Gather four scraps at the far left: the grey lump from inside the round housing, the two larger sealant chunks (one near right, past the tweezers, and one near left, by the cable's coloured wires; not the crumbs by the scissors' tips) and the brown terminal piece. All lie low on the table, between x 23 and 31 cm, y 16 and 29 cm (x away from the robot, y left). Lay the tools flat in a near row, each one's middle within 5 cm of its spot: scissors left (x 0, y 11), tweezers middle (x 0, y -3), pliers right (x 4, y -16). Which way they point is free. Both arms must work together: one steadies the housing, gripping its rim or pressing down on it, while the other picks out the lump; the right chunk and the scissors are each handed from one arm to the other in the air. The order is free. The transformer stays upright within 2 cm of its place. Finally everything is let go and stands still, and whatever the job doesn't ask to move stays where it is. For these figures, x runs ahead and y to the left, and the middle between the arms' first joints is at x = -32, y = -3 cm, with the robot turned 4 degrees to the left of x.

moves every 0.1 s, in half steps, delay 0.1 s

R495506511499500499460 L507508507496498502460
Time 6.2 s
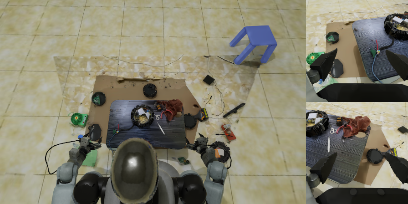C566 R569787326475557578595500531092e560756183 L410786327522556580596500473092e400736178

R488510524497498500460 L513514515493498502460
R475516542497496500460e562510528 L529520530490498502460
R471526555496498499460e572514540 L534530537489496503460e438528554
R470524541496496499470 L534518531493498502469e437508547
R464524535496496499482 L533524526487498502481
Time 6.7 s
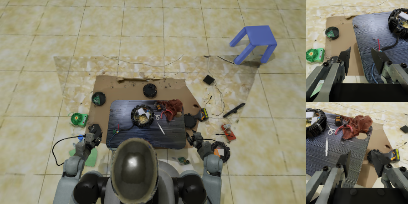C566 R564791335474559576595500532029e572757189 L415792333517563575597500477028e390740188

R459532538491496497493 L535530533483496503493
R456528535493494499500e627462542 L537520534487496502500e394484596
R453538521490492496500 L534528529483496503500e382466623
R444542519489492495500 L535536533479494505500
R454532511490492496500e594462566 L524526528483498506500
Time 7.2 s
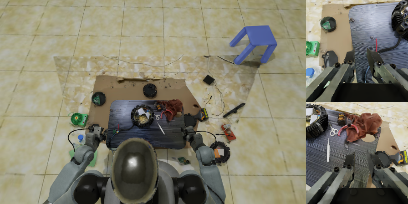C566 R553799344474565571594500535023e594753202 L423800341511575565599500484022e370740213

R453532506490492496500e585464576 L526526527480496503500e449492630
R445538509489492495500 L528534534473490505500e460502660
R461526504491494495500 L515518528485494505500
R463524501491494495500e548476578 L515518528485496505500
R452530502487492493500e554470603 L522532526472490504500e510520624
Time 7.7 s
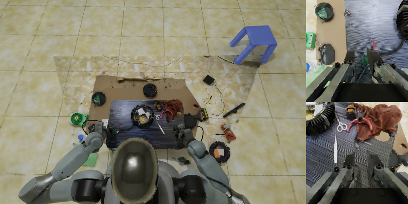C566 R542806345473572564592500539023e611746222 L429807346505587550599500490022e362742245

R448532500487490493500 L525526540472488504500e519520635
R450532500487490493500 L522526537473488502500
R455530499487492493500e525480605 L521526533473490502500
R463526501488492492500e516480600 L518526531473490502500e534506595
R480514501494494495500 L506514522486494500500
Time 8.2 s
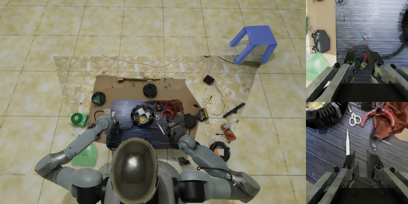C566 R529813345473581552589501545022e619742246 L436813354500597526600500499022e368747271

R483514501496496496500 L505514518486494500500
R479518499494496495500e498496552 L510518512482492499500e517488555
R480514501494496497500e500492550 L508512515489494500500e504474548
R487510502497498497500 L499510513492496503500
R490512502497500497500 L503514508489496500500
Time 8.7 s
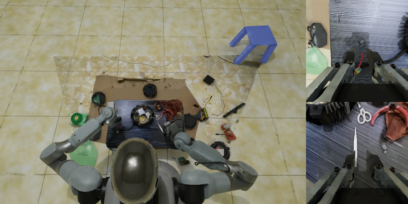C566 R525816345474583549588499548022e619741258 L438816357499599515600500504022e371744284

R484512499496498499500e497498533 L506512508490496499500e505478532
R493508502e503486532 L500508506e494466527
R497506503 L495506506
R496510502 L497510503497498500500
R493512502 L500510503494496500500e499476521
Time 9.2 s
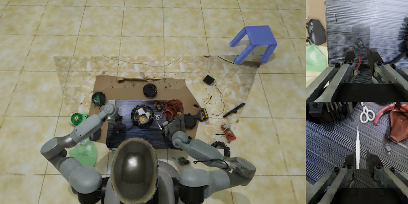C566 R523818345474584547587500549022e619740263 L439818358499599510600500506022e372740290

R496508502499500499500e504480528 L503506503e495466523
R500508503e507472534 L496506504
R504508507 L494510500
R503508500 L497506500e495482506
L499504499e495482506
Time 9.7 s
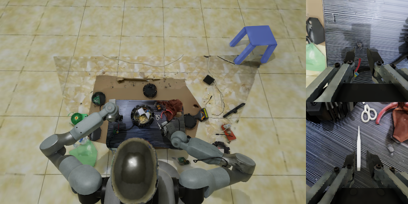C566 R522820345475585546587500549022e619738267 L440820359500600508600500507022e372737292

L496500502
hold
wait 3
R494508503 L497510497
R490516505 L497518494
R493522504 L497522494
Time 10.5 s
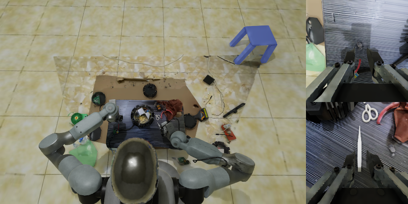C566 R521821346474585546587500549022e618738268 L439821359499600509600500507022e371734293

R497520503e499488524 L500520497e495472514
R499518501e502480527 L500516500e494462519
R504510504 L494506503
R506510503 L497506500
R503510503 L501508501
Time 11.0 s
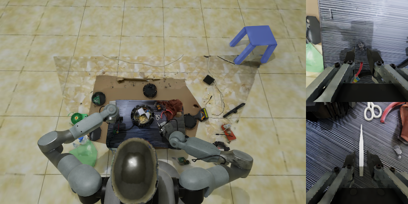C566 R520825346474585546587500549022e618738272 L439825358499600508600500507022e371730295

R500510503e501488520 L501510501e499474516
R499510501e501484523 L503512500e499468518
R503510503 L497506503
R506510500499502499478 L497506500500502500478
R506510497499502499478 L499506499500500500478
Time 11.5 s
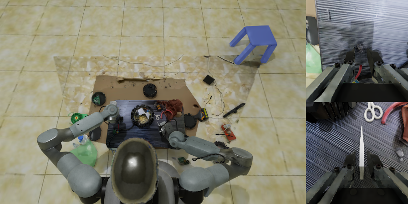C566 R520826348474584547588499548014e618736274 L439826359500600509600500507014e371727297

R501508493497500500487 L498504496500500500487
R501506493497500500494 L498502496500500500491
R501506493497500500494 L498502496499502501491
R503506494499500499494 L500502497499502501491
R503506494
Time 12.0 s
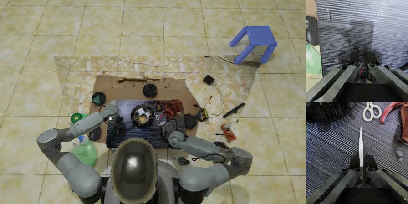C566 R520826348474584547588500548008e618736274 L439826359499600509600500507010e371727297

R503506494
R503506494
R503506494
R503506494
R503506494
R503506494
R503506494
R503496491 L500486497
R505484489 L500470497
R494472480 L502464530503498500491
R479462478 L505468562503496500492e517474535
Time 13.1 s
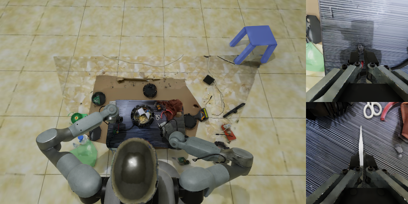C566 R520824345476585546588499548008e618736275 L439823359499600508600501507010e371726299

R477470484e502484516 L502478554e515472533
R468484481e494492524 L495488558503492500492
R462494479 L499498565500490500492
R461496477 L502496559501492499492
R461496477 L498494564503488500492
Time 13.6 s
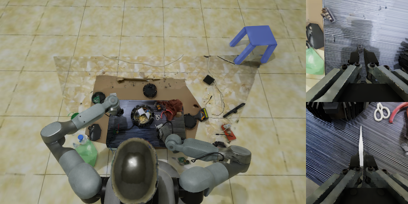C566 R513821340475585547588499548007e616736278 L440821374499600508599500512010e377723307

R459498473 L498496569500484500492e535490538
R467498477e488504522 L502494551501488499492e526484530
R470498480e488502524 L493494551503486500492
R468496484 L499498557500482500492
R458496475 L501494566501480501492
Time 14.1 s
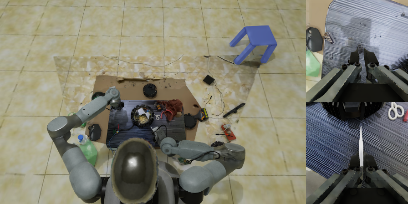C566 R505821335476585547588499548007e611741283 L440821386498600507597500525010e384722313

R462498476 L498494564501480501492
R465500479500498503494 L498498555500482500492
R471502481 L497498547501484499492
R484502488e489502517 L495496531503490500492
R488506492e491498519 L498500526503494500492
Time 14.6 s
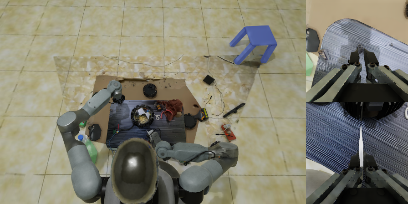C566 R498822330474585546587500549007e607745285 L439822398496600507593501537010e393723319

R493508499 L504502525501494499492
R494510500 L502504521
R499510501 L502506513
R500510500 L502510507e507518498
R500510500 L502510504e506518497
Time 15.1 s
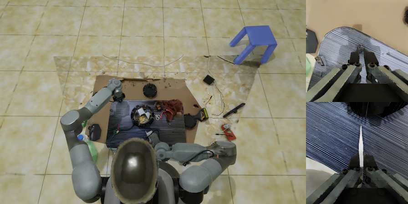C566 R497824330474585547587500549007e606746287 L439824402496600508592501540010e396724321

R499506501 L503506500
R499506501 L503502503
R499506501e497496509 L504504504
R500502500500500500516e499494510 L503502503500500500514
R501496501501500499516 L503496503500500500514
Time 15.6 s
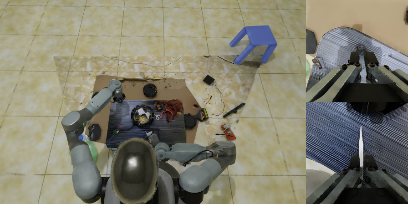C566 R497826330474585546587500549009e605746288 L440826401496600507592501540011e397726321

R501496501503500500512 L503494503500500500511
R497496500501500501505 L502494504
L502494504
L502496504
L503496503
L503496503
L503496503
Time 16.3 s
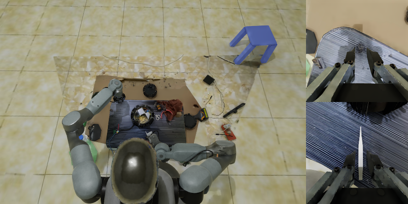C566 R497825330474584547587499549022e605745288 L440825402496600507592501540022e397726321

hold
hold
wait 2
R503484497 L501492499
R504470496 L501484496
R515464522 L498474493503498500500
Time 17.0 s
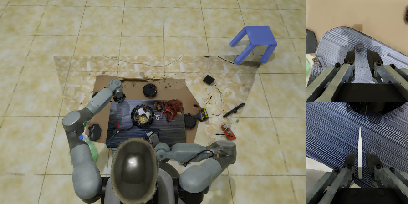C566 R498823329475585547588499548022e606744288 L440824401496600507592501540022e396726320

R526466549500500500500 L491468489
R527472553 L494474489
R527482559501504499500 L490484485504500501500
R532492563 L481494477506498503500
R538492571501504499500 L476498472506498503500
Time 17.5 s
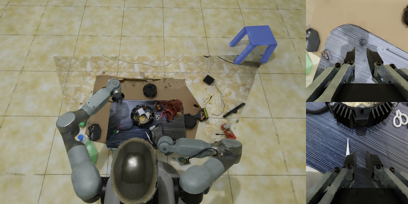C566 R503817341475585546588500548022e610737289 L437818398495599510591500542022e390724317

R539492569500506497511 L478500474507500504500
R538492571499508499511 L478500474511498505500
R532492563499506499508e503468520 L484502476510498504500
R535494563500506497500e501468523 L486502474509498505512
R536494567498508496500 L479500475513496507512
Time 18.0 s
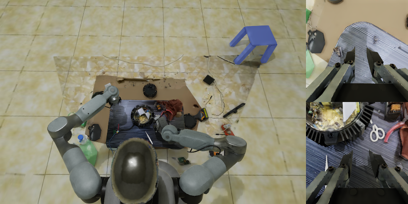C566 R511815356477586546590501543033e612731291 L432817393490598519590500544025e381723311

R531496551498506496500 L485502478509498505508
R526492557499506499500 L486502476511498505500
R530494561496508499500 L482498478516496507500
R524492550501508499500e495472523 L488504478507498504500
R520492543499508499500e495468526 L492502482509498505500
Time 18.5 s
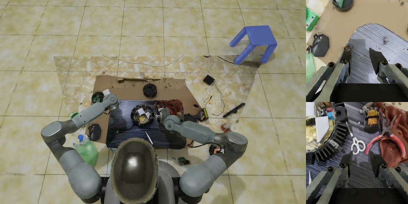C566 R519814369482587546593500536033e611727295 L427817388485595528588500547033e376723305

R524496544494508497500 L482498484514496508500
R532492560498510496500 L482506472512496508500e484490485
R527494556499508499500 L485504475512496508500e485488489
R515496533e494474519 L491500489507500504500
R515496531499506499500e492468523 L493504490503500503500
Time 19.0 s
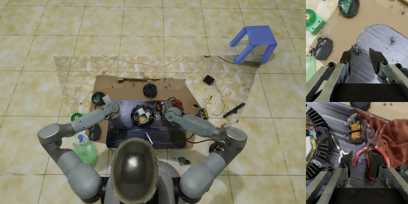C566 R524813379485589544595501530033e609723299 L424817385478590538586500550033e373722302

R517498529497506497500 L490504493506498503500
R515498528 L493506490
R515500522 L494508492
R509500520499502499500e492474517 L496508499
R509498522e491468522 L496508499e500490506
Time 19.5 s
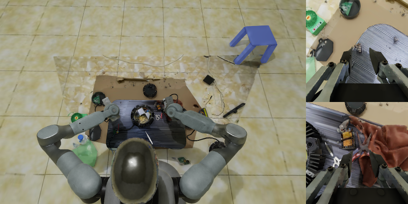C566 R527813384488590542596501527033e608719303 L422817384477589540586500551033e372722301

R506496517 L494506500e502488507
R507502512500502500500 L494502503
R505506510 L499506501
R506506511e492478514 L497506500
R504506507e491472516 L497506500
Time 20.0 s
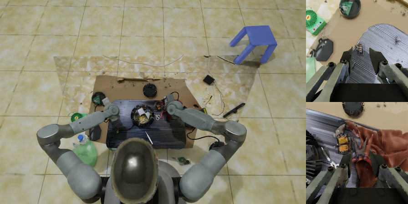C566 R528813387488590542597501526033e607715305 L422818384477589540586500551033e372721302

R504504507 L497504500
R502508504 L499504499
R500506503
R501504501e493494507 Le503492506
Re495492506 Le503490506
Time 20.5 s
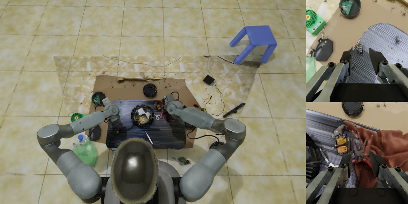C566 R528814388488590542597501526033e606712307 L422819383477589540586500551033e372721302

hold
hold
hold
hold
hold
hold
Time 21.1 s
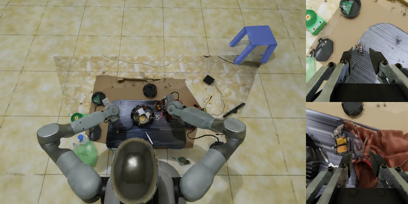C566 R528814388488590543597500526033e606712307 L422819384476589540586500551033e372720303

hold
R501510499510500501500 L497506500501498501500
R501518496523498505500 L496512502
R499534483523496508500 L496520502499496501500
R498536484520496508500 L494520503499494501500
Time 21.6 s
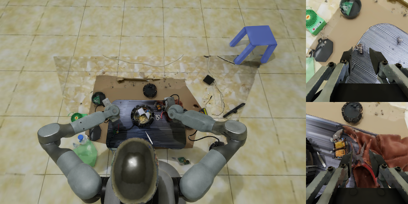C566 R529816389485582555596499527033e608714304 L421821384475588540585500553033e373720303

R498524490513498504500 L494512500
R500520492 L493510499
R497516497 L496512499500498500500
R499516499 L497512500
R501512499 L500506500
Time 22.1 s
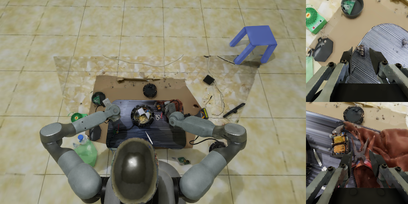C566 R528821388483579559596500528033e609717302 L421824385474588539584500555033e374722304

R500510500 L497506500
R500512500 L497508500
R500512500 L497508500
R500512500 L499508501
R500510500 L499508501
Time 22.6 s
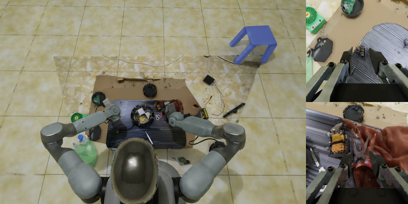C566 R528823389483579559596500528033e608718303 L420825385474588539584500555033e374722304

R501508499500498500467 L499506499500500500468e503492506
R503506497500498500467 L499502499500500500468e502492504
R503508494497500500475 L499500499500500500478
R503506494499500499475 L500500500500500500483
R503506494499500499475 L500500500500500500483
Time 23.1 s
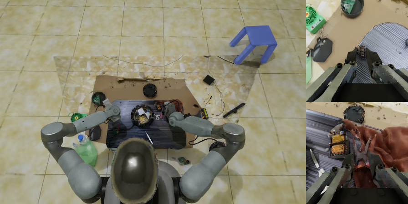C566 R528823389482578559596500528026e608718302 L420826385474588539584500555019e375721305

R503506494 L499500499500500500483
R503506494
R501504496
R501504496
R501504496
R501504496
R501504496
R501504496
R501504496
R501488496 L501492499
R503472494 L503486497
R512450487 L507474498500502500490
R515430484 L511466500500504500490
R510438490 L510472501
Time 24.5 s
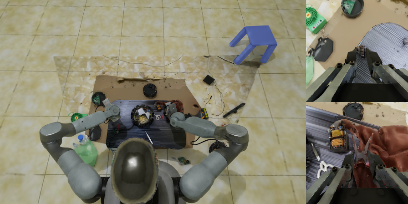C566 R532818384484580558596499528026e612716298 L421821384475588539584500554019e374720304

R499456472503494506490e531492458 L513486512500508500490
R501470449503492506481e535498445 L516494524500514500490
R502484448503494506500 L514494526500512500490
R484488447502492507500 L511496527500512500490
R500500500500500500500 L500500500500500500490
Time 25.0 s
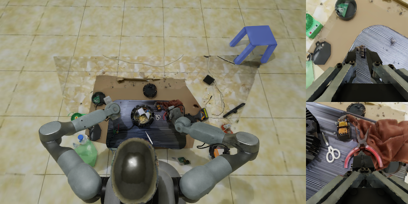C566 R533813373478579557594501534000e618713289 L425819389479589542589500545019e374719305

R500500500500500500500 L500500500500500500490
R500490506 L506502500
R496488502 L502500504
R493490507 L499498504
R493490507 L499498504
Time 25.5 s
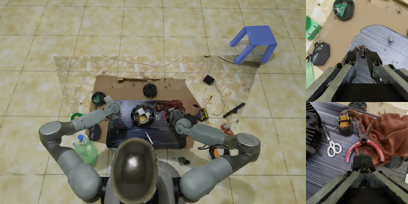C566 R533814372479580557594501533000e619713289 L425819388479589541589500545019e374718305

R493490507
R493490516501500501534 L508500515500514500490
R492490523497500500534 L514500526500526500490
R495492534493500496528 L513498536501530501490
R496490543491500495510 L513500542501534501490
R494490544491500495500 L513500539500534500490
R497490541489500495500 L510500534500532500490
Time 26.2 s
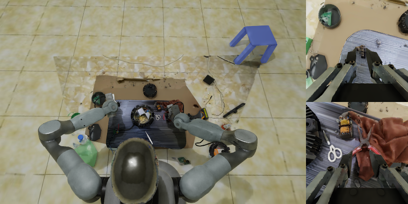C566 R531814378481585550594501534034e615712294 L430820397493589546599500516019e374717306

R500492530493502496500 L504500523501518501490e498506496
R500490530496502496500 L499508516501516501490e497510494
R498496523490500496500 L505516510500524500490
R498490526 L496514507500516500490
R499492524497502497500e484472526 L493512504500506500490
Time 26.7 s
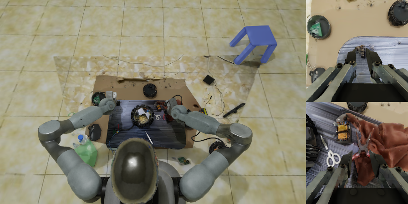C566 R531813383484589543594500534034e611711301 L432822401502588547600500496019e374717305

R498498514494500497500e481468529 L496512502
R499496518497500497500 L496514499499504501490
R503504514 L499514499
R502508510 L500510500
R500506506e489478515 L500508500
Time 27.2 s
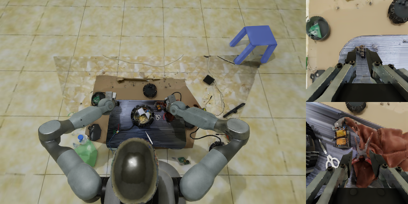C566 R530814385486591540594500534034e608707306 L431824401503588547600500493019e374717305

R502504504e489472515 L501502501501498499514
R502500507 L500500500501498499513
R502500507 L501500499500500500511e502490504
R499498504 Le502490504
R499498504 L503498500
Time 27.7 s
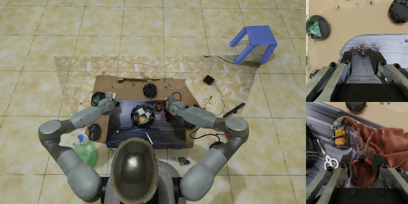C566 R531815385486591539594500534034e606705307 L431824401503588547600500494030e374717306

R499498504
R499498504
hold
hold
hold
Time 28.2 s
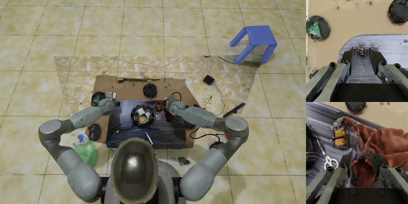C566 R530815385486591540594500534034e606705308 L431825401503588547600500494030e374716306

hold
R503510500493496496500
R504522501486492495500
R506524505486494495500
R509522505490496493500e470476529
R506518503491496495500e470468529
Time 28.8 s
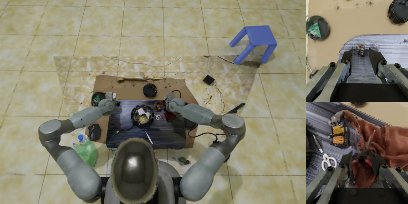C566 R530820385487594530593501538034e602704312 L431824401503588547600500494030e374716306

R507510504496496496500
R509508503
R504512498e486480512
R501514499e481476515
R506508500
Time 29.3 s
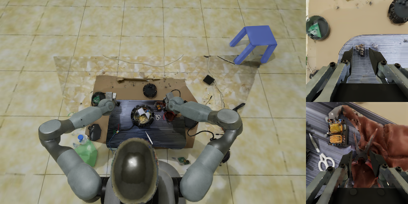C566 R531822385487595528592501540034e598699316 L431824401503588547600500494030e374716306

R506508500
R501510499
R501508499500500500466e486486509
R501506499500500500466e489484509
R503504497499500499476
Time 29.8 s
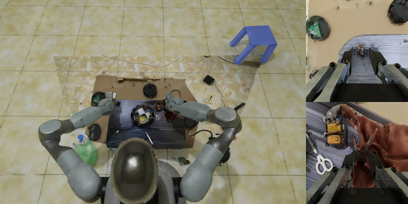C566 R531823386487595528592500539025e596697317 L431824401503588547600500494030e374716306

R503504497499500499476
R503502497499500499476
R503502497
R503502497
R503502497
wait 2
R501496499
R501490499
R500478500
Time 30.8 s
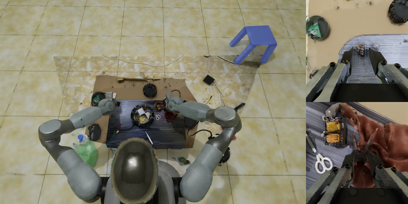C566 R532823385488596527592500539025e595695318 L431824401503588547600500494030e374716306

R499468501e499464499
R496476504e494470500
R493488504
R493496499
R493494502
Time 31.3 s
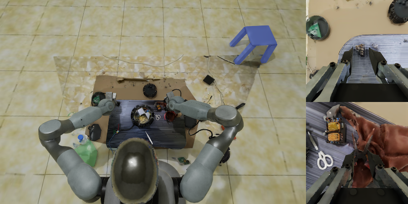C566 R532820384489596527592500539025e595691317 L431824401503588547600500494030e374716306

R493494504
R495494506
R494496503
R494496503
R496498502
hold
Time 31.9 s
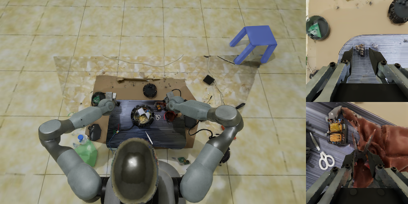C566 R532819385488595527592500539025e595691317 L431824401503588547600500494030e374716306

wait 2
R501488496
R504476493
R513468468
R519466447e531460466
R511480456e516464480
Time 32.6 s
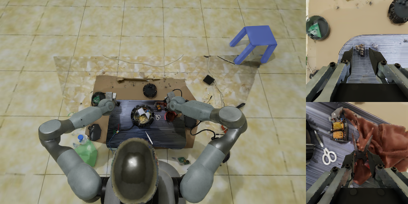C566 R533813380488595528592500539025e598688314 L431824401503588547600500494030e374716306

R503494450500496500490
R499498436
R499502442497498503490
R492504444497494506490
R489506438499494504490e518496481
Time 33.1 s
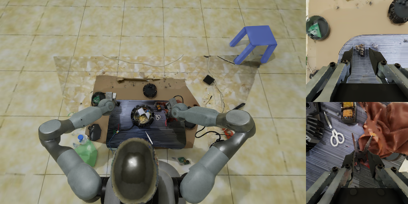C566 R533812368485595528591502542025e604684308 L431824401503588547600500494030e374716306

R485512426496492504490e516498482
R486510430497490506490
R489512438497492506490
R487516441497492506490
R486518448497490506490
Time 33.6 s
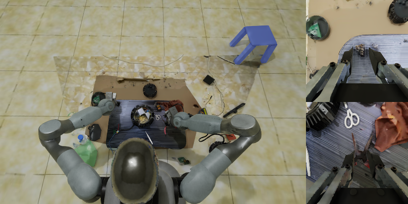C566 R529814353478594526587507548025e608685303 L431824401503588547600500494030e374716306

R488522448495492506490
R490522458497494506490
R492522465497494506490
R496518475
R501516484
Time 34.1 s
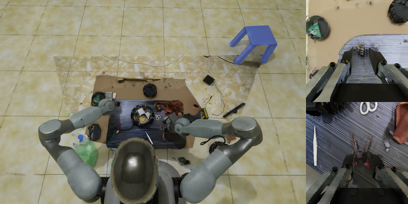C566 R526818344472593523584512553025e610687302 L431824401503588547600500494030e374716306

R500518486499498501490
R501520484
R503518491
R503516497
R503516497
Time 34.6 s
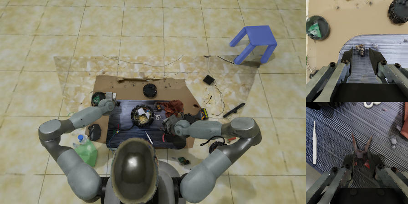C566 R525821342471593522583513554025e610689302 L431824401503588547600500494030e374716306

R504512498
R504510498
R504512498
R503510497499500499514e504512498
R503506497499500499513e504510496
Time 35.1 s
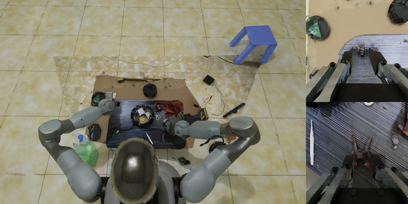C566 R525823342471593522583513554026e610690303 L431824401503588547600500494030e374716306

R503502500500500500510
R506504500
R506504497
R506504497
R503502497
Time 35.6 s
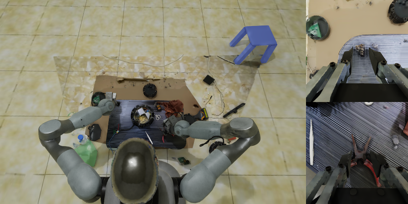C566 R526823342471593522583513554036e610691303 L431824401503588547600500494030e374716306

hold
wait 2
R500492500 L501486499
R500484500 L501474496
R496466504504498501500 L518454484
R493454504506496503500 L534444472
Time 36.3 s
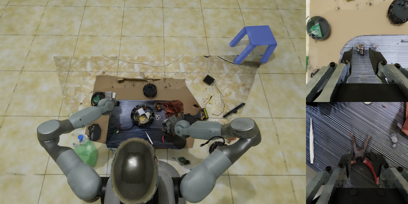C566 R526821342471593522583512554036e611690301 L431820399502588547600500495030e373715305

R482460513507492504500 L557452466
R474470522511490505500 L562464463499504499500
R474476525511492505500e503504497 L558476464
R470480526513492507500 L560478468499504499492
R467486527513490507500 L562482463497504500492
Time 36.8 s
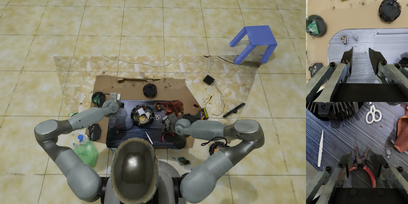C566 R521813348466590529578510561036e612689299 L444811391503589546600500494029e373713306

R472492521510490507500 L554484468497504500494
R473490526512490508464 L554486468e513516509
R471490531516488509464 L557488463500502500500e516522512
R478492523510490507475 L551496466
R480492522512490508494 L548494469496504499500
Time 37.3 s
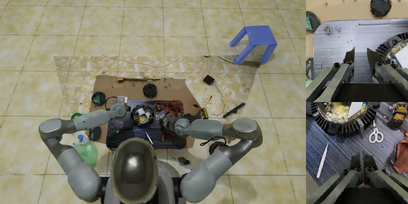C566 R515811353457584534571508569000e612690300 L458808382504589545600500491023e377715309

R473488529517486511500e506518497 L553492464494504500500
R484496515509492508500e504516496 L543492477
R485494519509492508500 L537494478
R475488526516486512500 L543494472499502501500e520518513
R477492528517486514500 L557494463494508500500e527520517
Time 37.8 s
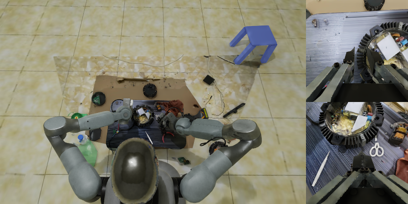C566 R509809359446574539562504578000e612693301 L468807375504591542599500490023e381716313

R480496522515486514500 L551496466494506500500
R481498520513486512500 L543496472
R482500522513488512500 L544498470497504500500
R491502513507494507500e500518500 L525500482
R496508510506494505500e500522500 L524500486497502500500
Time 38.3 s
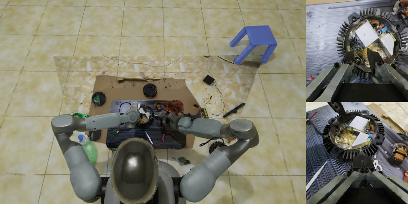C566 R504808364434564540553501585000e611697302 L478806368505592539599500486023e387719317

R490506510509490511500 L524502484
R496510510506494508500 L521500489499502499500e515486514
R499510507 L515504490e510482512
R496506504503498503500 L512504493500502500500
R496506502 L515508487
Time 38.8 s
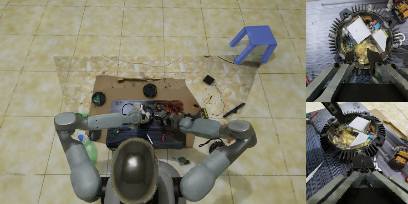C566 R503810365429558540549500587000e611701302 L482807365506593538599500485023e390717319

R497506500 L510504493
R496504502 L508506494
R496504502 L507508496499502501500e512488511
R496504502 L505512494e513486512
L501504501
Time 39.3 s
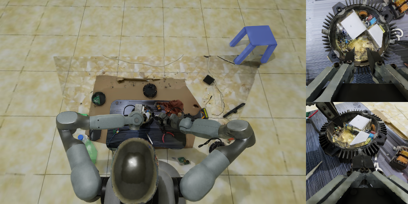C566 R503812365429558540549500587000e610702303 L484808363506593537599500484023e392717321

R497504500 L501506501
R500506500 L503508503
R500506500 L501506501
R501506499 L500504500
R500506497
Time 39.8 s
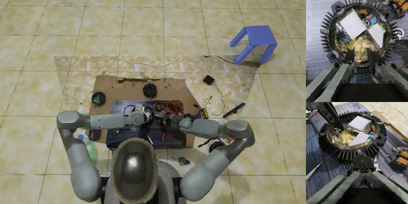C566 R503812365428557540549500587000e610702303 L484809363506593537599500484023e392717321

R500506497
R500506497
R500506497
R500506497
R500506497
R500506497 L506508505511508497493
R500506497 L513514509523516496493
R500506497 L510524501524518495494
R500506497 L511522505522518494500
R500506497 L501518501511510497500
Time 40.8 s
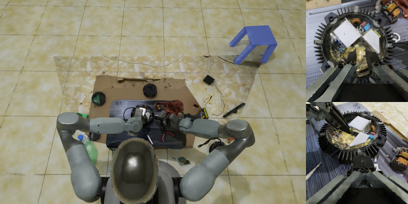C566 R503812366428557540549500587000e610702303 L487813367515584552596500472016e391719319

R500506497 L501514501508508497500
R500506497 L503510508513510495500
R500506497 L499516501511508497500
R500506497 L499512501504504498500
R500506497 L500512503
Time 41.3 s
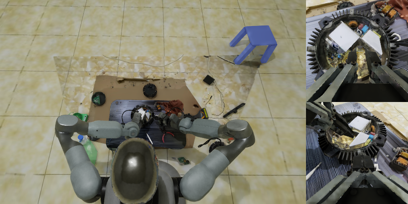C566 R503812366428557540549500587000e610703303 L488816368522579557594500465016e389721317

R500506497 L497508509e500512497
R500506497 L500506506e501514496
R500506497 L502506504
R500506497 L499502504
R500506497
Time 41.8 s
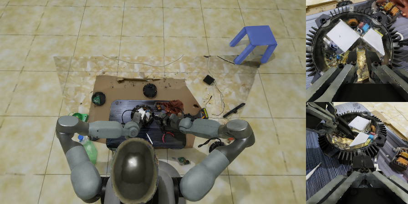C566 R503812366428557540549500587000e610703303 L488817369521579557594500465016e389723317

R500506497
R501506499
R500506497
R501506496
R501506496
R500506497
R500506497 L502504504
R501506496 L502508507
R503506497 L503510508
R500506497 L503510506
R500506497 L500506506501500501484
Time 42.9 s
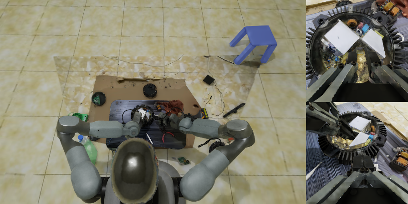C566 R503812366428557540549500587000e610703303 L489819370522579557594499465016e389724317

R501506496 L499504504501498501484
R501506496 L499504501500498500491
R500506497 L500502500500500500491
R500506497 L500502500500500500491
R501506496
R501506496
R500506497
R500506497
R501506496 L500500500
R501506496
R500506497
R500506497
R501506496 L497486492
R501506496 L494474483
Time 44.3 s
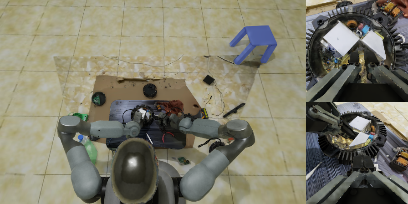C566 R503812366428557540549500587000e610703303 L489819371521579558594500466010e389723317

R500506497 L487450479
R500506497 L481436477
R501506496 L484442482
R501506496 L473464505500508497491e456484468
R500506497 L456476530501512499491e445482457
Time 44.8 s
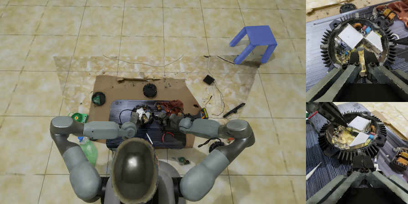C566 R503812366428557540549500587000e610703303 L484808367523579557593500463010e382718312

R500506497 L442480542501508501491
R501506496 L448488544500512500491
R501506496 L448494553501516499491
R501506496 L448502547501514501491
R500506497 L449506546501518501491
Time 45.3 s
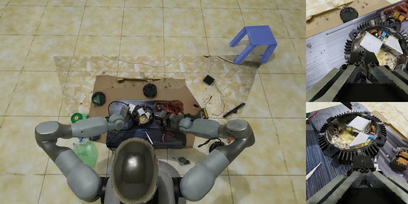C566 R503812366428557540549500587000e610702303 L471807378530579554587500451010e371712304

R500506497 L449510548500526500491e478488474
R501506496 L451508544501516501491e485492484
R507496493 L453510544501520501491
R514488488499498499500 L459516544500534500491
R508488491 L456512541501516501491
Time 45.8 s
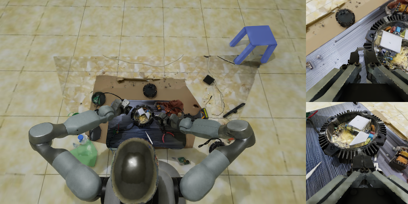C566 R504811364429558539549500587000e611702302 L461810387544579543571499430010e369709301

R520492502500488497500 L460512540501516501491
R537500507498480496500 L471516534500534500491
R556508528500478492500 L454520550503532503491
R550516528498474490500 L456522550503530503491
R543516530500472489540e484504520 L466524539501528501491
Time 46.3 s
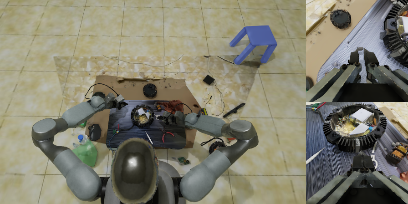C566 R512813365425562524531501595000e611699302 L454816395553579531550499414010e372708306

R541514530501470490540e481508523 L467524538501526501491
R522506523500484494540 L478516521500514500491
R519506521501484493529 L484516518501508501491e515520511
R519508509500476494516 L492518512500512500491
R519506518503484494508 L498512511500508500491
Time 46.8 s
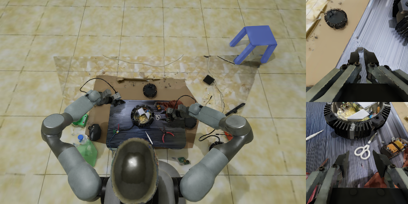C566 R519815368426567507510500600053e606700307 L449821399558579521536499407010e379712312

R516510515501486493500 L495508511
R509510505500482494500 L500510503
R509508511501484496500 L503512500500502500491
R506506508500492497500 L503504500
R497506506501496499500 L501502501
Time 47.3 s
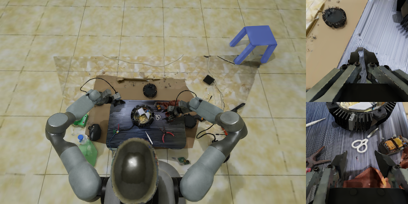C566 R522818370429571499498500600055e602701312 L448824401557579521534500406010e381714313

R492506500501496499500e496512504 L503504500
R492506500500494500500 L503504500
R490504502 L503500500499502499514
R490504505 L500496500500502500513
R492500503 L501496501501500499511
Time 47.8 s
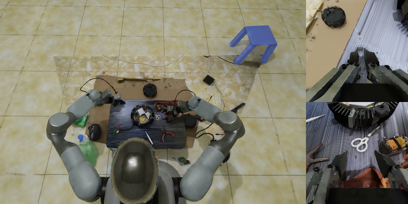C566 R521820370430571497495500600055e600703313 L448825401557579521534500406018e382715314

R494498503 L503494500
R496496502 L503496500
R496496502 L503496500
R496496502 L503496500
R496496502 L503496500
R496496502
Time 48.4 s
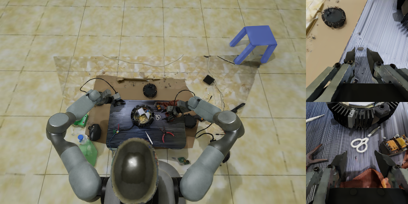C566 R521820370430571497495500600055e600703314 L448824400558579521534500406022e382715314

R497498500
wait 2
R490508499
R483516495
R481520494499502499500
R486518495
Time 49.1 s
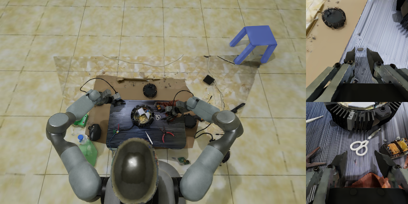C566 R518822370430571497496500600055e599704314 L448824401558579521534500406022e382714313

R487516493
R493510496
R496508499
R494510500
R494512500
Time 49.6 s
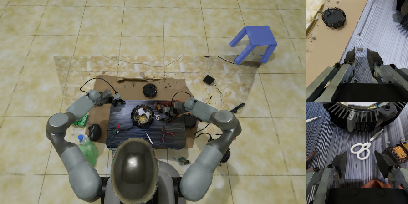C566 R515824369430571497496500600055e597705316 L448824401558579521534500406022e382714313

R497510500
R499508501
R499510501
R499508501500502500460
R501504501500502500460
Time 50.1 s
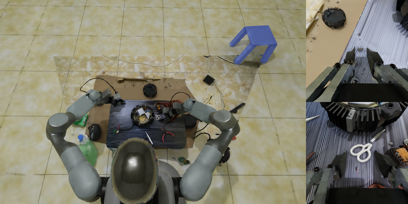C566 R514826369429571497496500600045e596706316 L448824401558579521534500406022e382714313

R503504500500500500460
R503504500500500500460
R504504498501500499460
R504502498501500499460
R504502498
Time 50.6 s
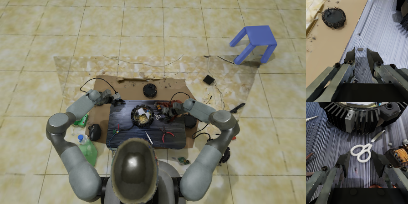C566 R514825369429571498496499600042e597706316 L448824401558579521534500406022e381714313

R504504498
R503502497
R503502497
R503502497
R501502499
hold
R506496500 L497488500
R510490498 L494474497
R523486499 L504456479
R530482500 L516450460500504500500
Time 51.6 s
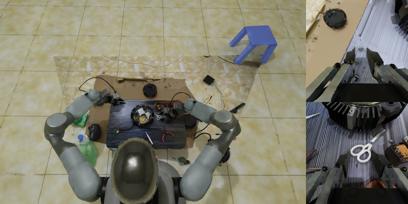C566 R517825368430572497496500600042e598705315 L447819400558579522535500406022e379712312

R521482504 L520464464500506500500
R514470500 L527476457499508499500
R511454494 L529480442499512499500
R513448495 L533480438501512499500e474496473
R503438491e533478468 L536480438501516499500e478502474
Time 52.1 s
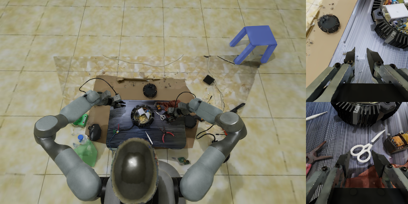C566 R524819367430572498496500600042e604701310 L453811388559578518528501404022e373706306

R495426487500498503490e536476462 L540480434498520496500
R487426491 L535482445498518496500
R480428487502494504490 L531482447500520497500
R475426477503492503490 L533482441501524496500
R477438484503494503490 L529486451500520497500
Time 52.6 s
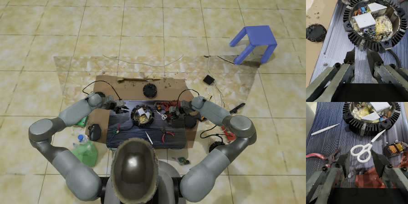C566 R523803362431572495493500600042e610695303 L462806373564576507510500401022e370705303

R464454472502494504490 L527488448500524497500
R452464458500492503490e514498483 L532484442501530496500e500506500
R459474467500492503490e509504487 L524490460500520497500e501510501
R454486470502492504490 L526490461498522496500
R451502462503490503490 L528490450498530496500
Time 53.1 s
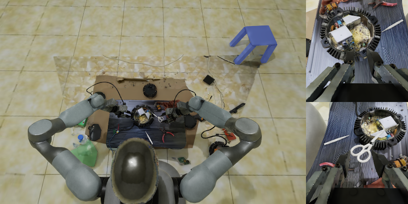C566 R516798354431572492488500599042e612693301 L468803361566574493490500401022e370705303

R442506454500486503490 L532490448498532496500
R445510459500486503490 L529490451498532496500
R451510465500486503490 L528494455500528497500
R455508466500486503490 L524498462500524497500e516514515
R470502483500492503490e493514510 L515500475499516499500e509514508
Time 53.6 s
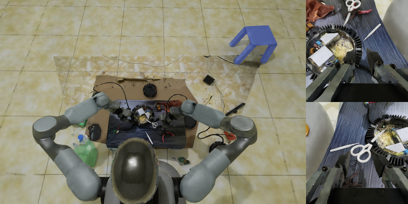C566 R505802344432572484477500597042e609694305 L476800349565572475464500407022e374706307

R473500485500492503490e495516509 L518504481499512499500
R470502485503490503490 L518504481500512497500
R474500490503492503490 L516504482499508499500
R476498491500494503490 L514508488
R477498492500494503490 L514508488500504500500
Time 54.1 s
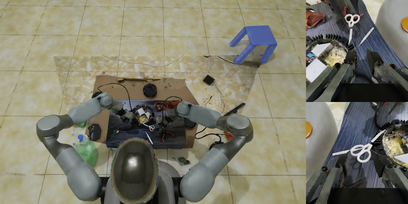C566 R501804340434572480471500596042e606696307 L479800346564571470458500409022e376708309

R477498492500494503490 L515510487
R484496499 L508506491
R486496500502496504490 L508506491
R486498500 L507508493
R484498499501496501490 L510510490
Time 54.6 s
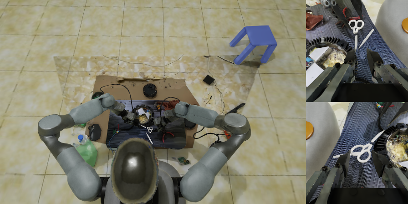C566 R498806338434571477468500595042e605697309 L482801344564571470456501410022e377708310

R486496500 L507508493
R486496500 L507508493
R486498500500498503490 L508508494
R487496499 L507508493
R490492502 L503504494
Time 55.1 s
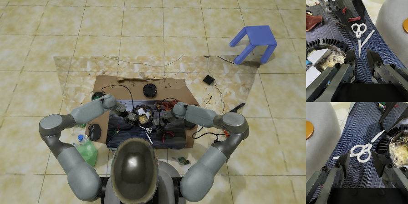C566 R497807337435572476466500594042e603698310 L484802343564571469456501410022e377709311

R490490505 L500504494
R490490505 L500504497
R492490503 L500504497
R492492503 L500504497
R494494503 L499504499
R496496502
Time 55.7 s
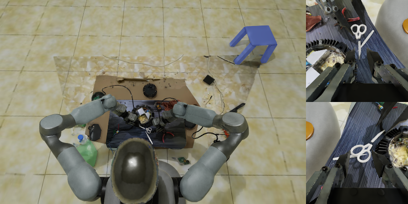C566 R496806337434571476465500594042e603698311 L484803343564571469456500410022e378709311

hold
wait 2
L507506498
L514512497
L515514495500502500500
L513514495
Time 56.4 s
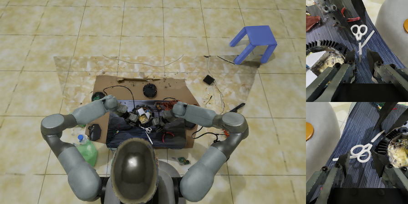C566 R496806337434571476465500594042e603698311 L486805342563571468455500411022e379710312

L510512498
L506506500
L506506500
L507506498
L506508497
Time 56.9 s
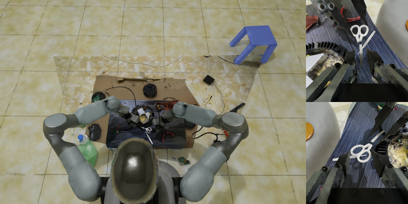C566 R496806337434571476465500594042e603698311 L488807341563571468455500411022e380711313

L506506497
L507506498
L504504498500502500478
L500502500500500500478
L499500501500500500487
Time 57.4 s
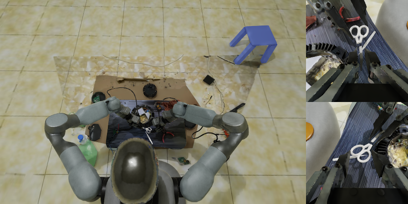C566 R496806337434571476466500594043e603698311 L489808341563571468454500411005e381712314

hold
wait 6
R500500500500500500515
R500500500500500500515
R500502500500500500513
R500502500500500500505
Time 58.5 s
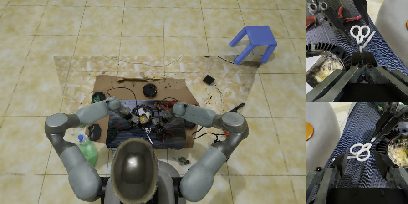C566 R496806337434571476465499594055e604698310 L489808341563571467454500411005e381712314

R507492504
R517482508
R542480520501514499500 L489504509
R562484525500526500500 L476508514
R543494510500518500500 L479508511
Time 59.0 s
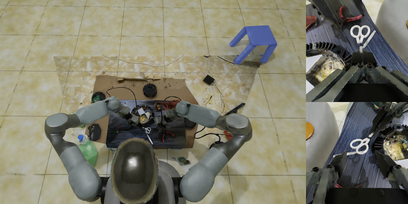C566 R503802341432571482474499596056e608697305 L487809342563571468454500411005e380712313

R538512509500518500500e533514459 L465502497
R550520514500524500500e539520449 L446494485
R547520511497522500500 L454496487
R543518510499524501467 L464502477
R552522518500532500467 L455508463
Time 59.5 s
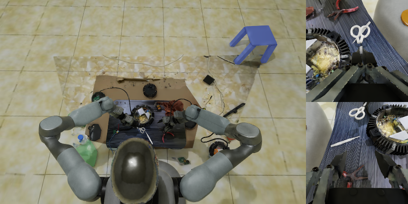C566 R514806345429571496492498600048e617699294 L476809340563571468454501411005e375711307

R564528513497536500476 L448520462e465512456
R557526512497534500492 L459528465e472520463
R553526511497536500500 L468530470
R547522508497536500500e524516443 L468528478
R545522504497536500500e522516444 L471530484
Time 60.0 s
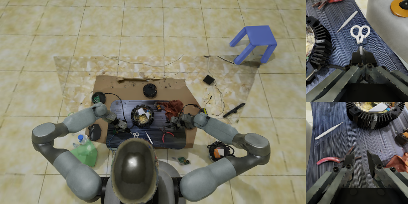C566 R529812350432571518525499597024e623701282 L465816332563571468454500411005e369713300

R538516509499536501500 L473532488
R520510499500520500500 L484520493
R517508499500518500500 L490518496
R521510504499526501500 L493520499
R518512498497520500500 L493518496
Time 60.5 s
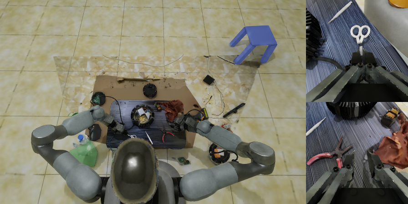C566 R537815353439571535548499587024e626703273 L461822331563571468454500411005e368715299

R511510497497518500500 L499514499
R513510501499520501500 L501512501
R513510498499518501500 L501514499
R507508498500512500500 L501508499
R503508497499512499500 L501506499
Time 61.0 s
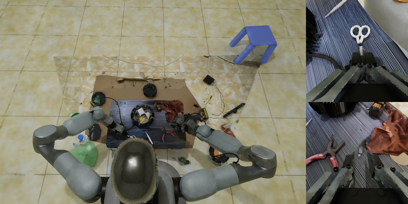C566 R540817354444571544561499579024e627703270 L460825330563571468454500411005e368717299

R503512497497514500500 L501506501
R500512497499514501500 L503508500
R497510497499508501500 L500504500500500500518e498510496
R491510495 L499498501500500500518e497508494
R497508497 L497496503500500500515
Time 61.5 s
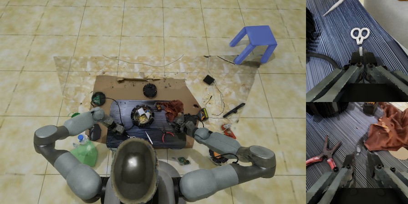C566 R540819354448571548567500574024e627704270 L460825330563571468454500411017e369718299

R501506499e500508494 L499498501500500500506
R503504497e501508493
R504502498
R504502498
hold
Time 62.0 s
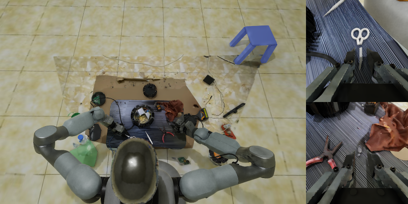C566 R540819354448571548568500574024e627706271 L460825331563571468454500411022e368718298

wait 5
R496508502500502500500
R493518504500506500500
R489520506500506500500
R492518503500504500500
R492514503500504500500
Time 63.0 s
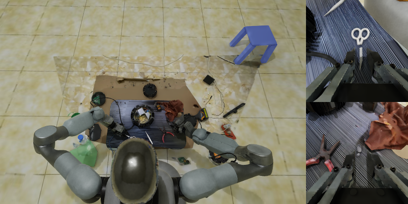C566 R539823355450571550570499571024e626707273 L460825331563571468454500411022e368718298

R496510502
R494508500
R496510502
R494510503
R494510503
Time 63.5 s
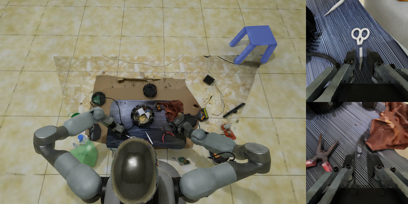C566 R538825356451571550571499570024e625708275 L460825331563571468454500411022e368718298

R496508502
R497506500499500501477
R497504500499500501477
R499502499500500500486
R497502497500500500492
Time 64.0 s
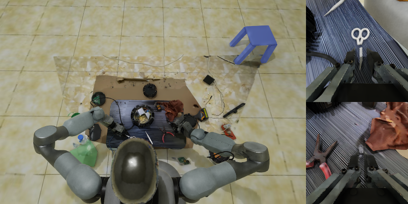C566 R538826357451571550571500570009e625709276 L460825331563571468454500411022e368718298

R497502497500500500492
R497502497500500500492
R497500497
R497500497
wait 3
R503488494 L499490501
R508476491 L496480502
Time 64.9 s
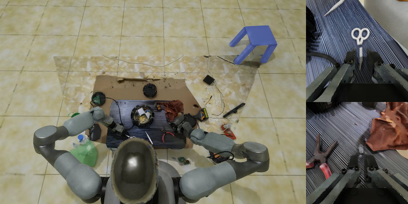C566 R537826356451571550571500570009e625709276 L459825330563571468454500411022e368717298

R488460486 L507458510
R464450480501498501492 L517446514
R438456478503494503492 L532448522501500499500
R433468487504494501492 L538460521
R446480490 L534472513501500499500
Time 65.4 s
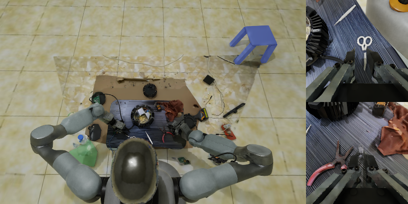C566 R529818350450571549569499572009e626707274 L463815335563571468456500410022e368714299

R444480489501492501492e495514511 L533472514501498499500e506506505
R439480486500490500492e493518516 L537470519e509506508
R454482493500492503492 L530478512
R457482493501492501492 L530478512500498500500
R452484490501488499492 L534472516500496500500
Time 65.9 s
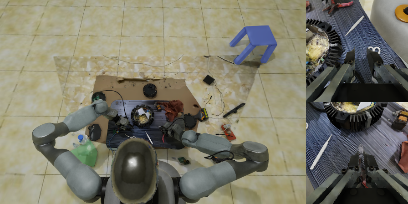C566 R517815346447572544564500577009e624710279 L470809339563571470458499409022e370714301

R436478487501484501492 L542466520503498497500
R442478492503484503492 L536470517501496499500
R449480493501484501492 L534476513
R455482496503484500492 L537478510500498497500
R458482499503484500492e491512516 L537488504
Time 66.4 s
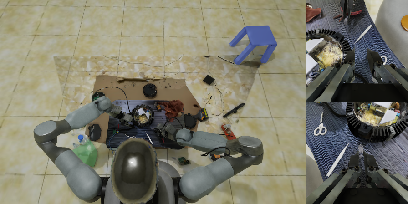C566 R502812342440572536551500586009e621712285 L478803343565571473462500408022e372714304

R465486497501486501492e492514512 L531496499
R480490503501492501492 L523498496
R487494505503494500492 L517502494
R485492505503494500492 L518504492e503514500
R485492505501494501492 L517504491e503514500
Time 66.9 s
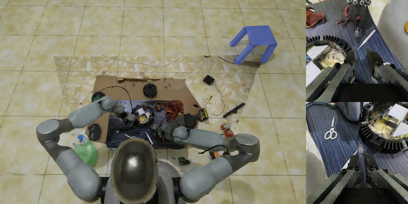C566 R496810339437572530543500590009e619713288 L483803343565571473462500407022e374714306

R492492509 L512502493
R495492511503498500492 L510502495
R492492509503496500492 L511502494
R490492507503496500492 L512502493
R495494509 L511502494
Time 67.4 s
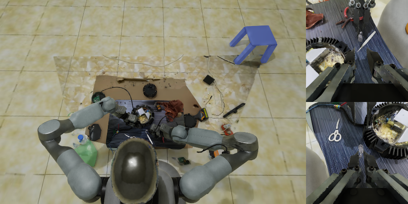C566 R493809338436571527539500592009e618713291 L485804342566570473462500407022e374716306

R495494509501498499492 L510502495
R493494507501496499492 L510504495
R493492510 L507502496
R500494511 L506502497
R503496511 L506500497
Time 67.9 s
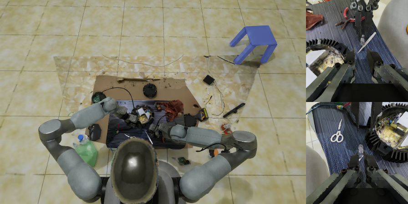C566 R492809338435572525537500593009e617713292 L486804342566570473462500408022e375717306

R503496511 L504500496
R503496511 L503500497
R502496510 L503500497
R502496507
R502498507
R502498504
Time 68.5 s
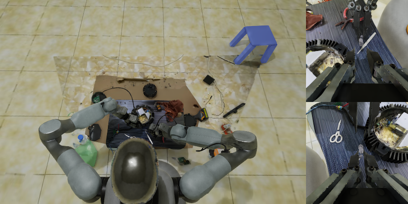C566 R492809339435572526537500593009e617713292 L486804341566570473462500408022e375717306

hold
hold
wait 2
L507506496500494500500
L512512493500490500500
L511516485499490501500
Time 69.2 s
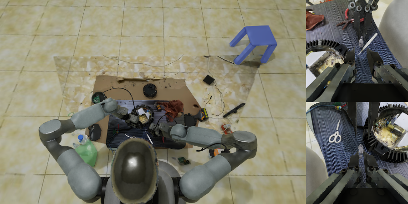C566 R492809339435572526537499593009e617713292 L488806341567570475465501406022e375717306

L510512490499490501500
L507510493500492500500
L505510494
L505510494
L506508497
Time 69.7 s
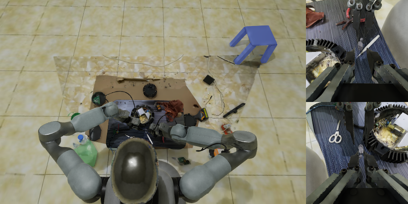C566 R492808339435572526537499593009e617713292 L490808340568571479470501405022e374719305

L506506497
L504508498
L501506499499500501478
L499504501499500501478
L497502503500498500487
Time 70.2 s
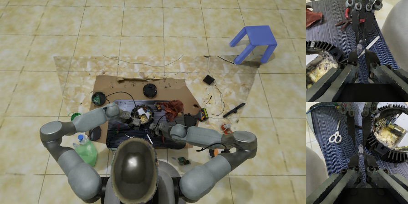C566 R492808339435572526537500593009e617713292 L492809339567571479469501405009e375719305

L496502502500498500492
L496502502500498500492
L496502502499500501492
L496502502
L496502502
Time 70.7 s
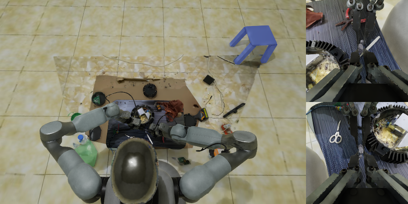C566 R492808339435572526537499593009e617713292 L492809339568571479470500405009e375719305

L496502502
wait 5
R501500501500500500515
R503498500500500500515
R503498500500500500512
hold
R504490493 L490496505
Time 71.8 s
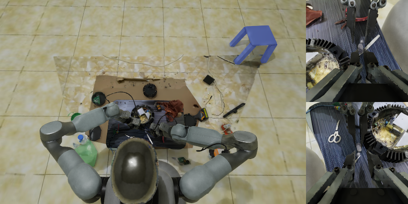C566 R493808340436572527537499593023e618712290 L491810339567571479470500405009e374719305

R511484491 L475494509
R519476488 L457494528501498499492
R525472482 L449494543501496499492
R521478484 L458494542
R518486484 L460494545500492500492
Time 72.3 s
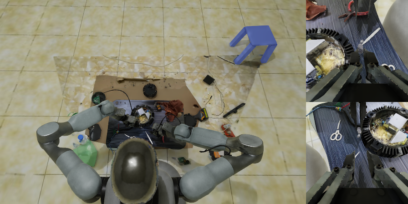C566 R498803338436572527538499593023e621709285 L481809345567571480471500404009e372718303

R519490482 L456494550500490500492
R521492484 L450494557500490500492e493508488
R511494488 L472494536e497512492
R511496488 L472498536501490499492
R514498485 L462500544501488499492
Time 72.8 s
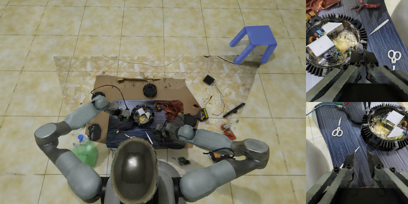C566 R503801336436572527537499593023e624707278 L472807356569571484478500402009e371718301

R516500485 L454500552500486500492
R515498487e509502470 L458502554500484500492
R515498487e510502469 L458502557501480499492
R512500487 L465502546501484499492
R509498487 L466508548500482500492
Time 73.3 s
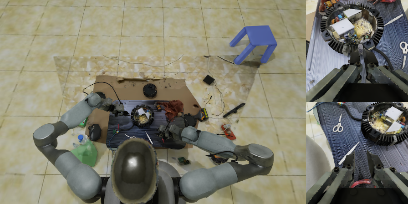C566 R508802334436572527537499593023e626706273 L460808369570571495492500400009e370719300

R508498488 L467510556500476500492
R504500490 L475508542500482500492e500516494
R502500489 L474510539500482500492e500520492
R502500489 L469516551500476500492
R501500490 L463522551500474500492
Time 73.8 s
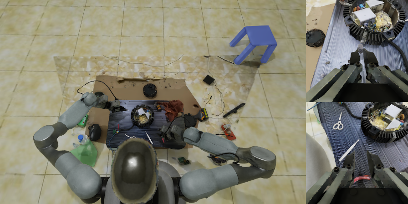C566 R510801333436572527538499593023e627706270 L453811381570571508511500401009e369721298

R498500493 L465524546500474500492
R496500493 L470528538499476499492
R496500493 L471528534500476500492
R496500493 L477530528500480500492
R496500493 L482524519501486499492
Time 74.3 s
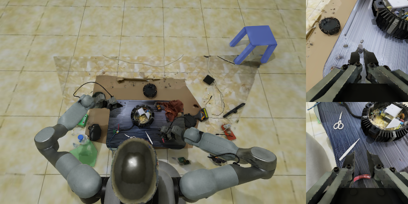C566 R510801333436572527537499593023e627706269 L445818391567571523532500405009e369724297

R497500494 L491516513501490499492
L497514509499494499492
L496516510500494500492
L497516509
L501514501
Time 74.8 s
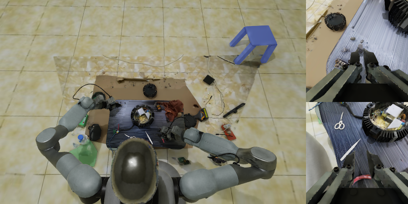C566 R510801332435572526537499593023e627706269 L442822393565571527538500408009e370726297

L504510501
L504512501
L504508501e504514498
L503508500e503514497
L504508501
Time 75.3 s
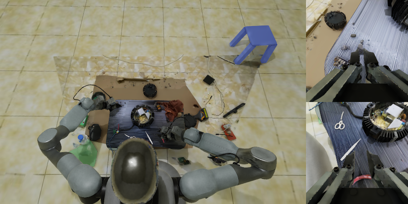C566 R510801332435572526537499593023e627706269 L442825394565571527538500408009e371728297

L503504500500500497514
L501498499500500497514
L501498501500500500512
L501498501500500500505
L503498500
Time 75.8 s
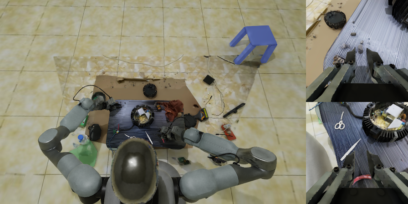C566 R510801332435572526537499593023e627706269 L442825394565571527538500408022e371729296

L504498498
L503498500
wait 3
L500486500
L497472497
L491446497
L490428496
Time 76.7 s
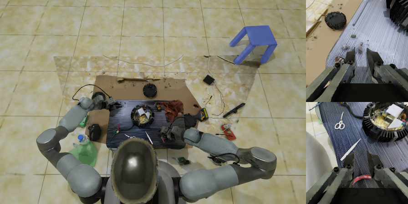C566 R510801332435572526537499593023e627706269 L441820393565571527539500408022e369727295

L491430497
L496444496
L500472494
L501490499e497504492
Le500508494
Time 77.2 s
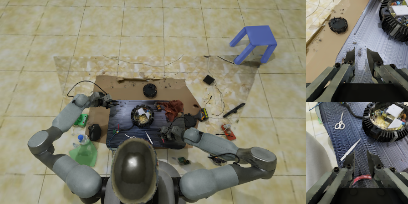C566 R510801332435572526537499593023e627706269 L439808393565571527538500408022e365722292

hold
hold
hold
hold
hold
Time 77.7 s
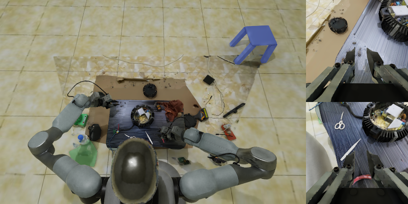C566 R510801332435572526537499593023e627706269 L439809392565571527538500408022e365723291

hold
hold
hold
hold
hold
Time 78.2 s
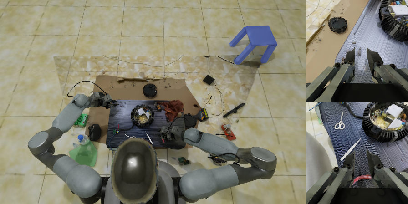C566 R510801332435572526537499593023e627706269 L439809392565571527538500408022e365723291

hold
hold
hold
hold
hold
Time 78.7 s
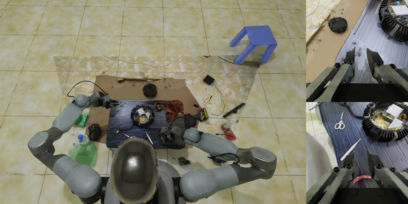C566 R510801332435572526537499593023e627706269 L439809392565571527538500408022e365723291

done
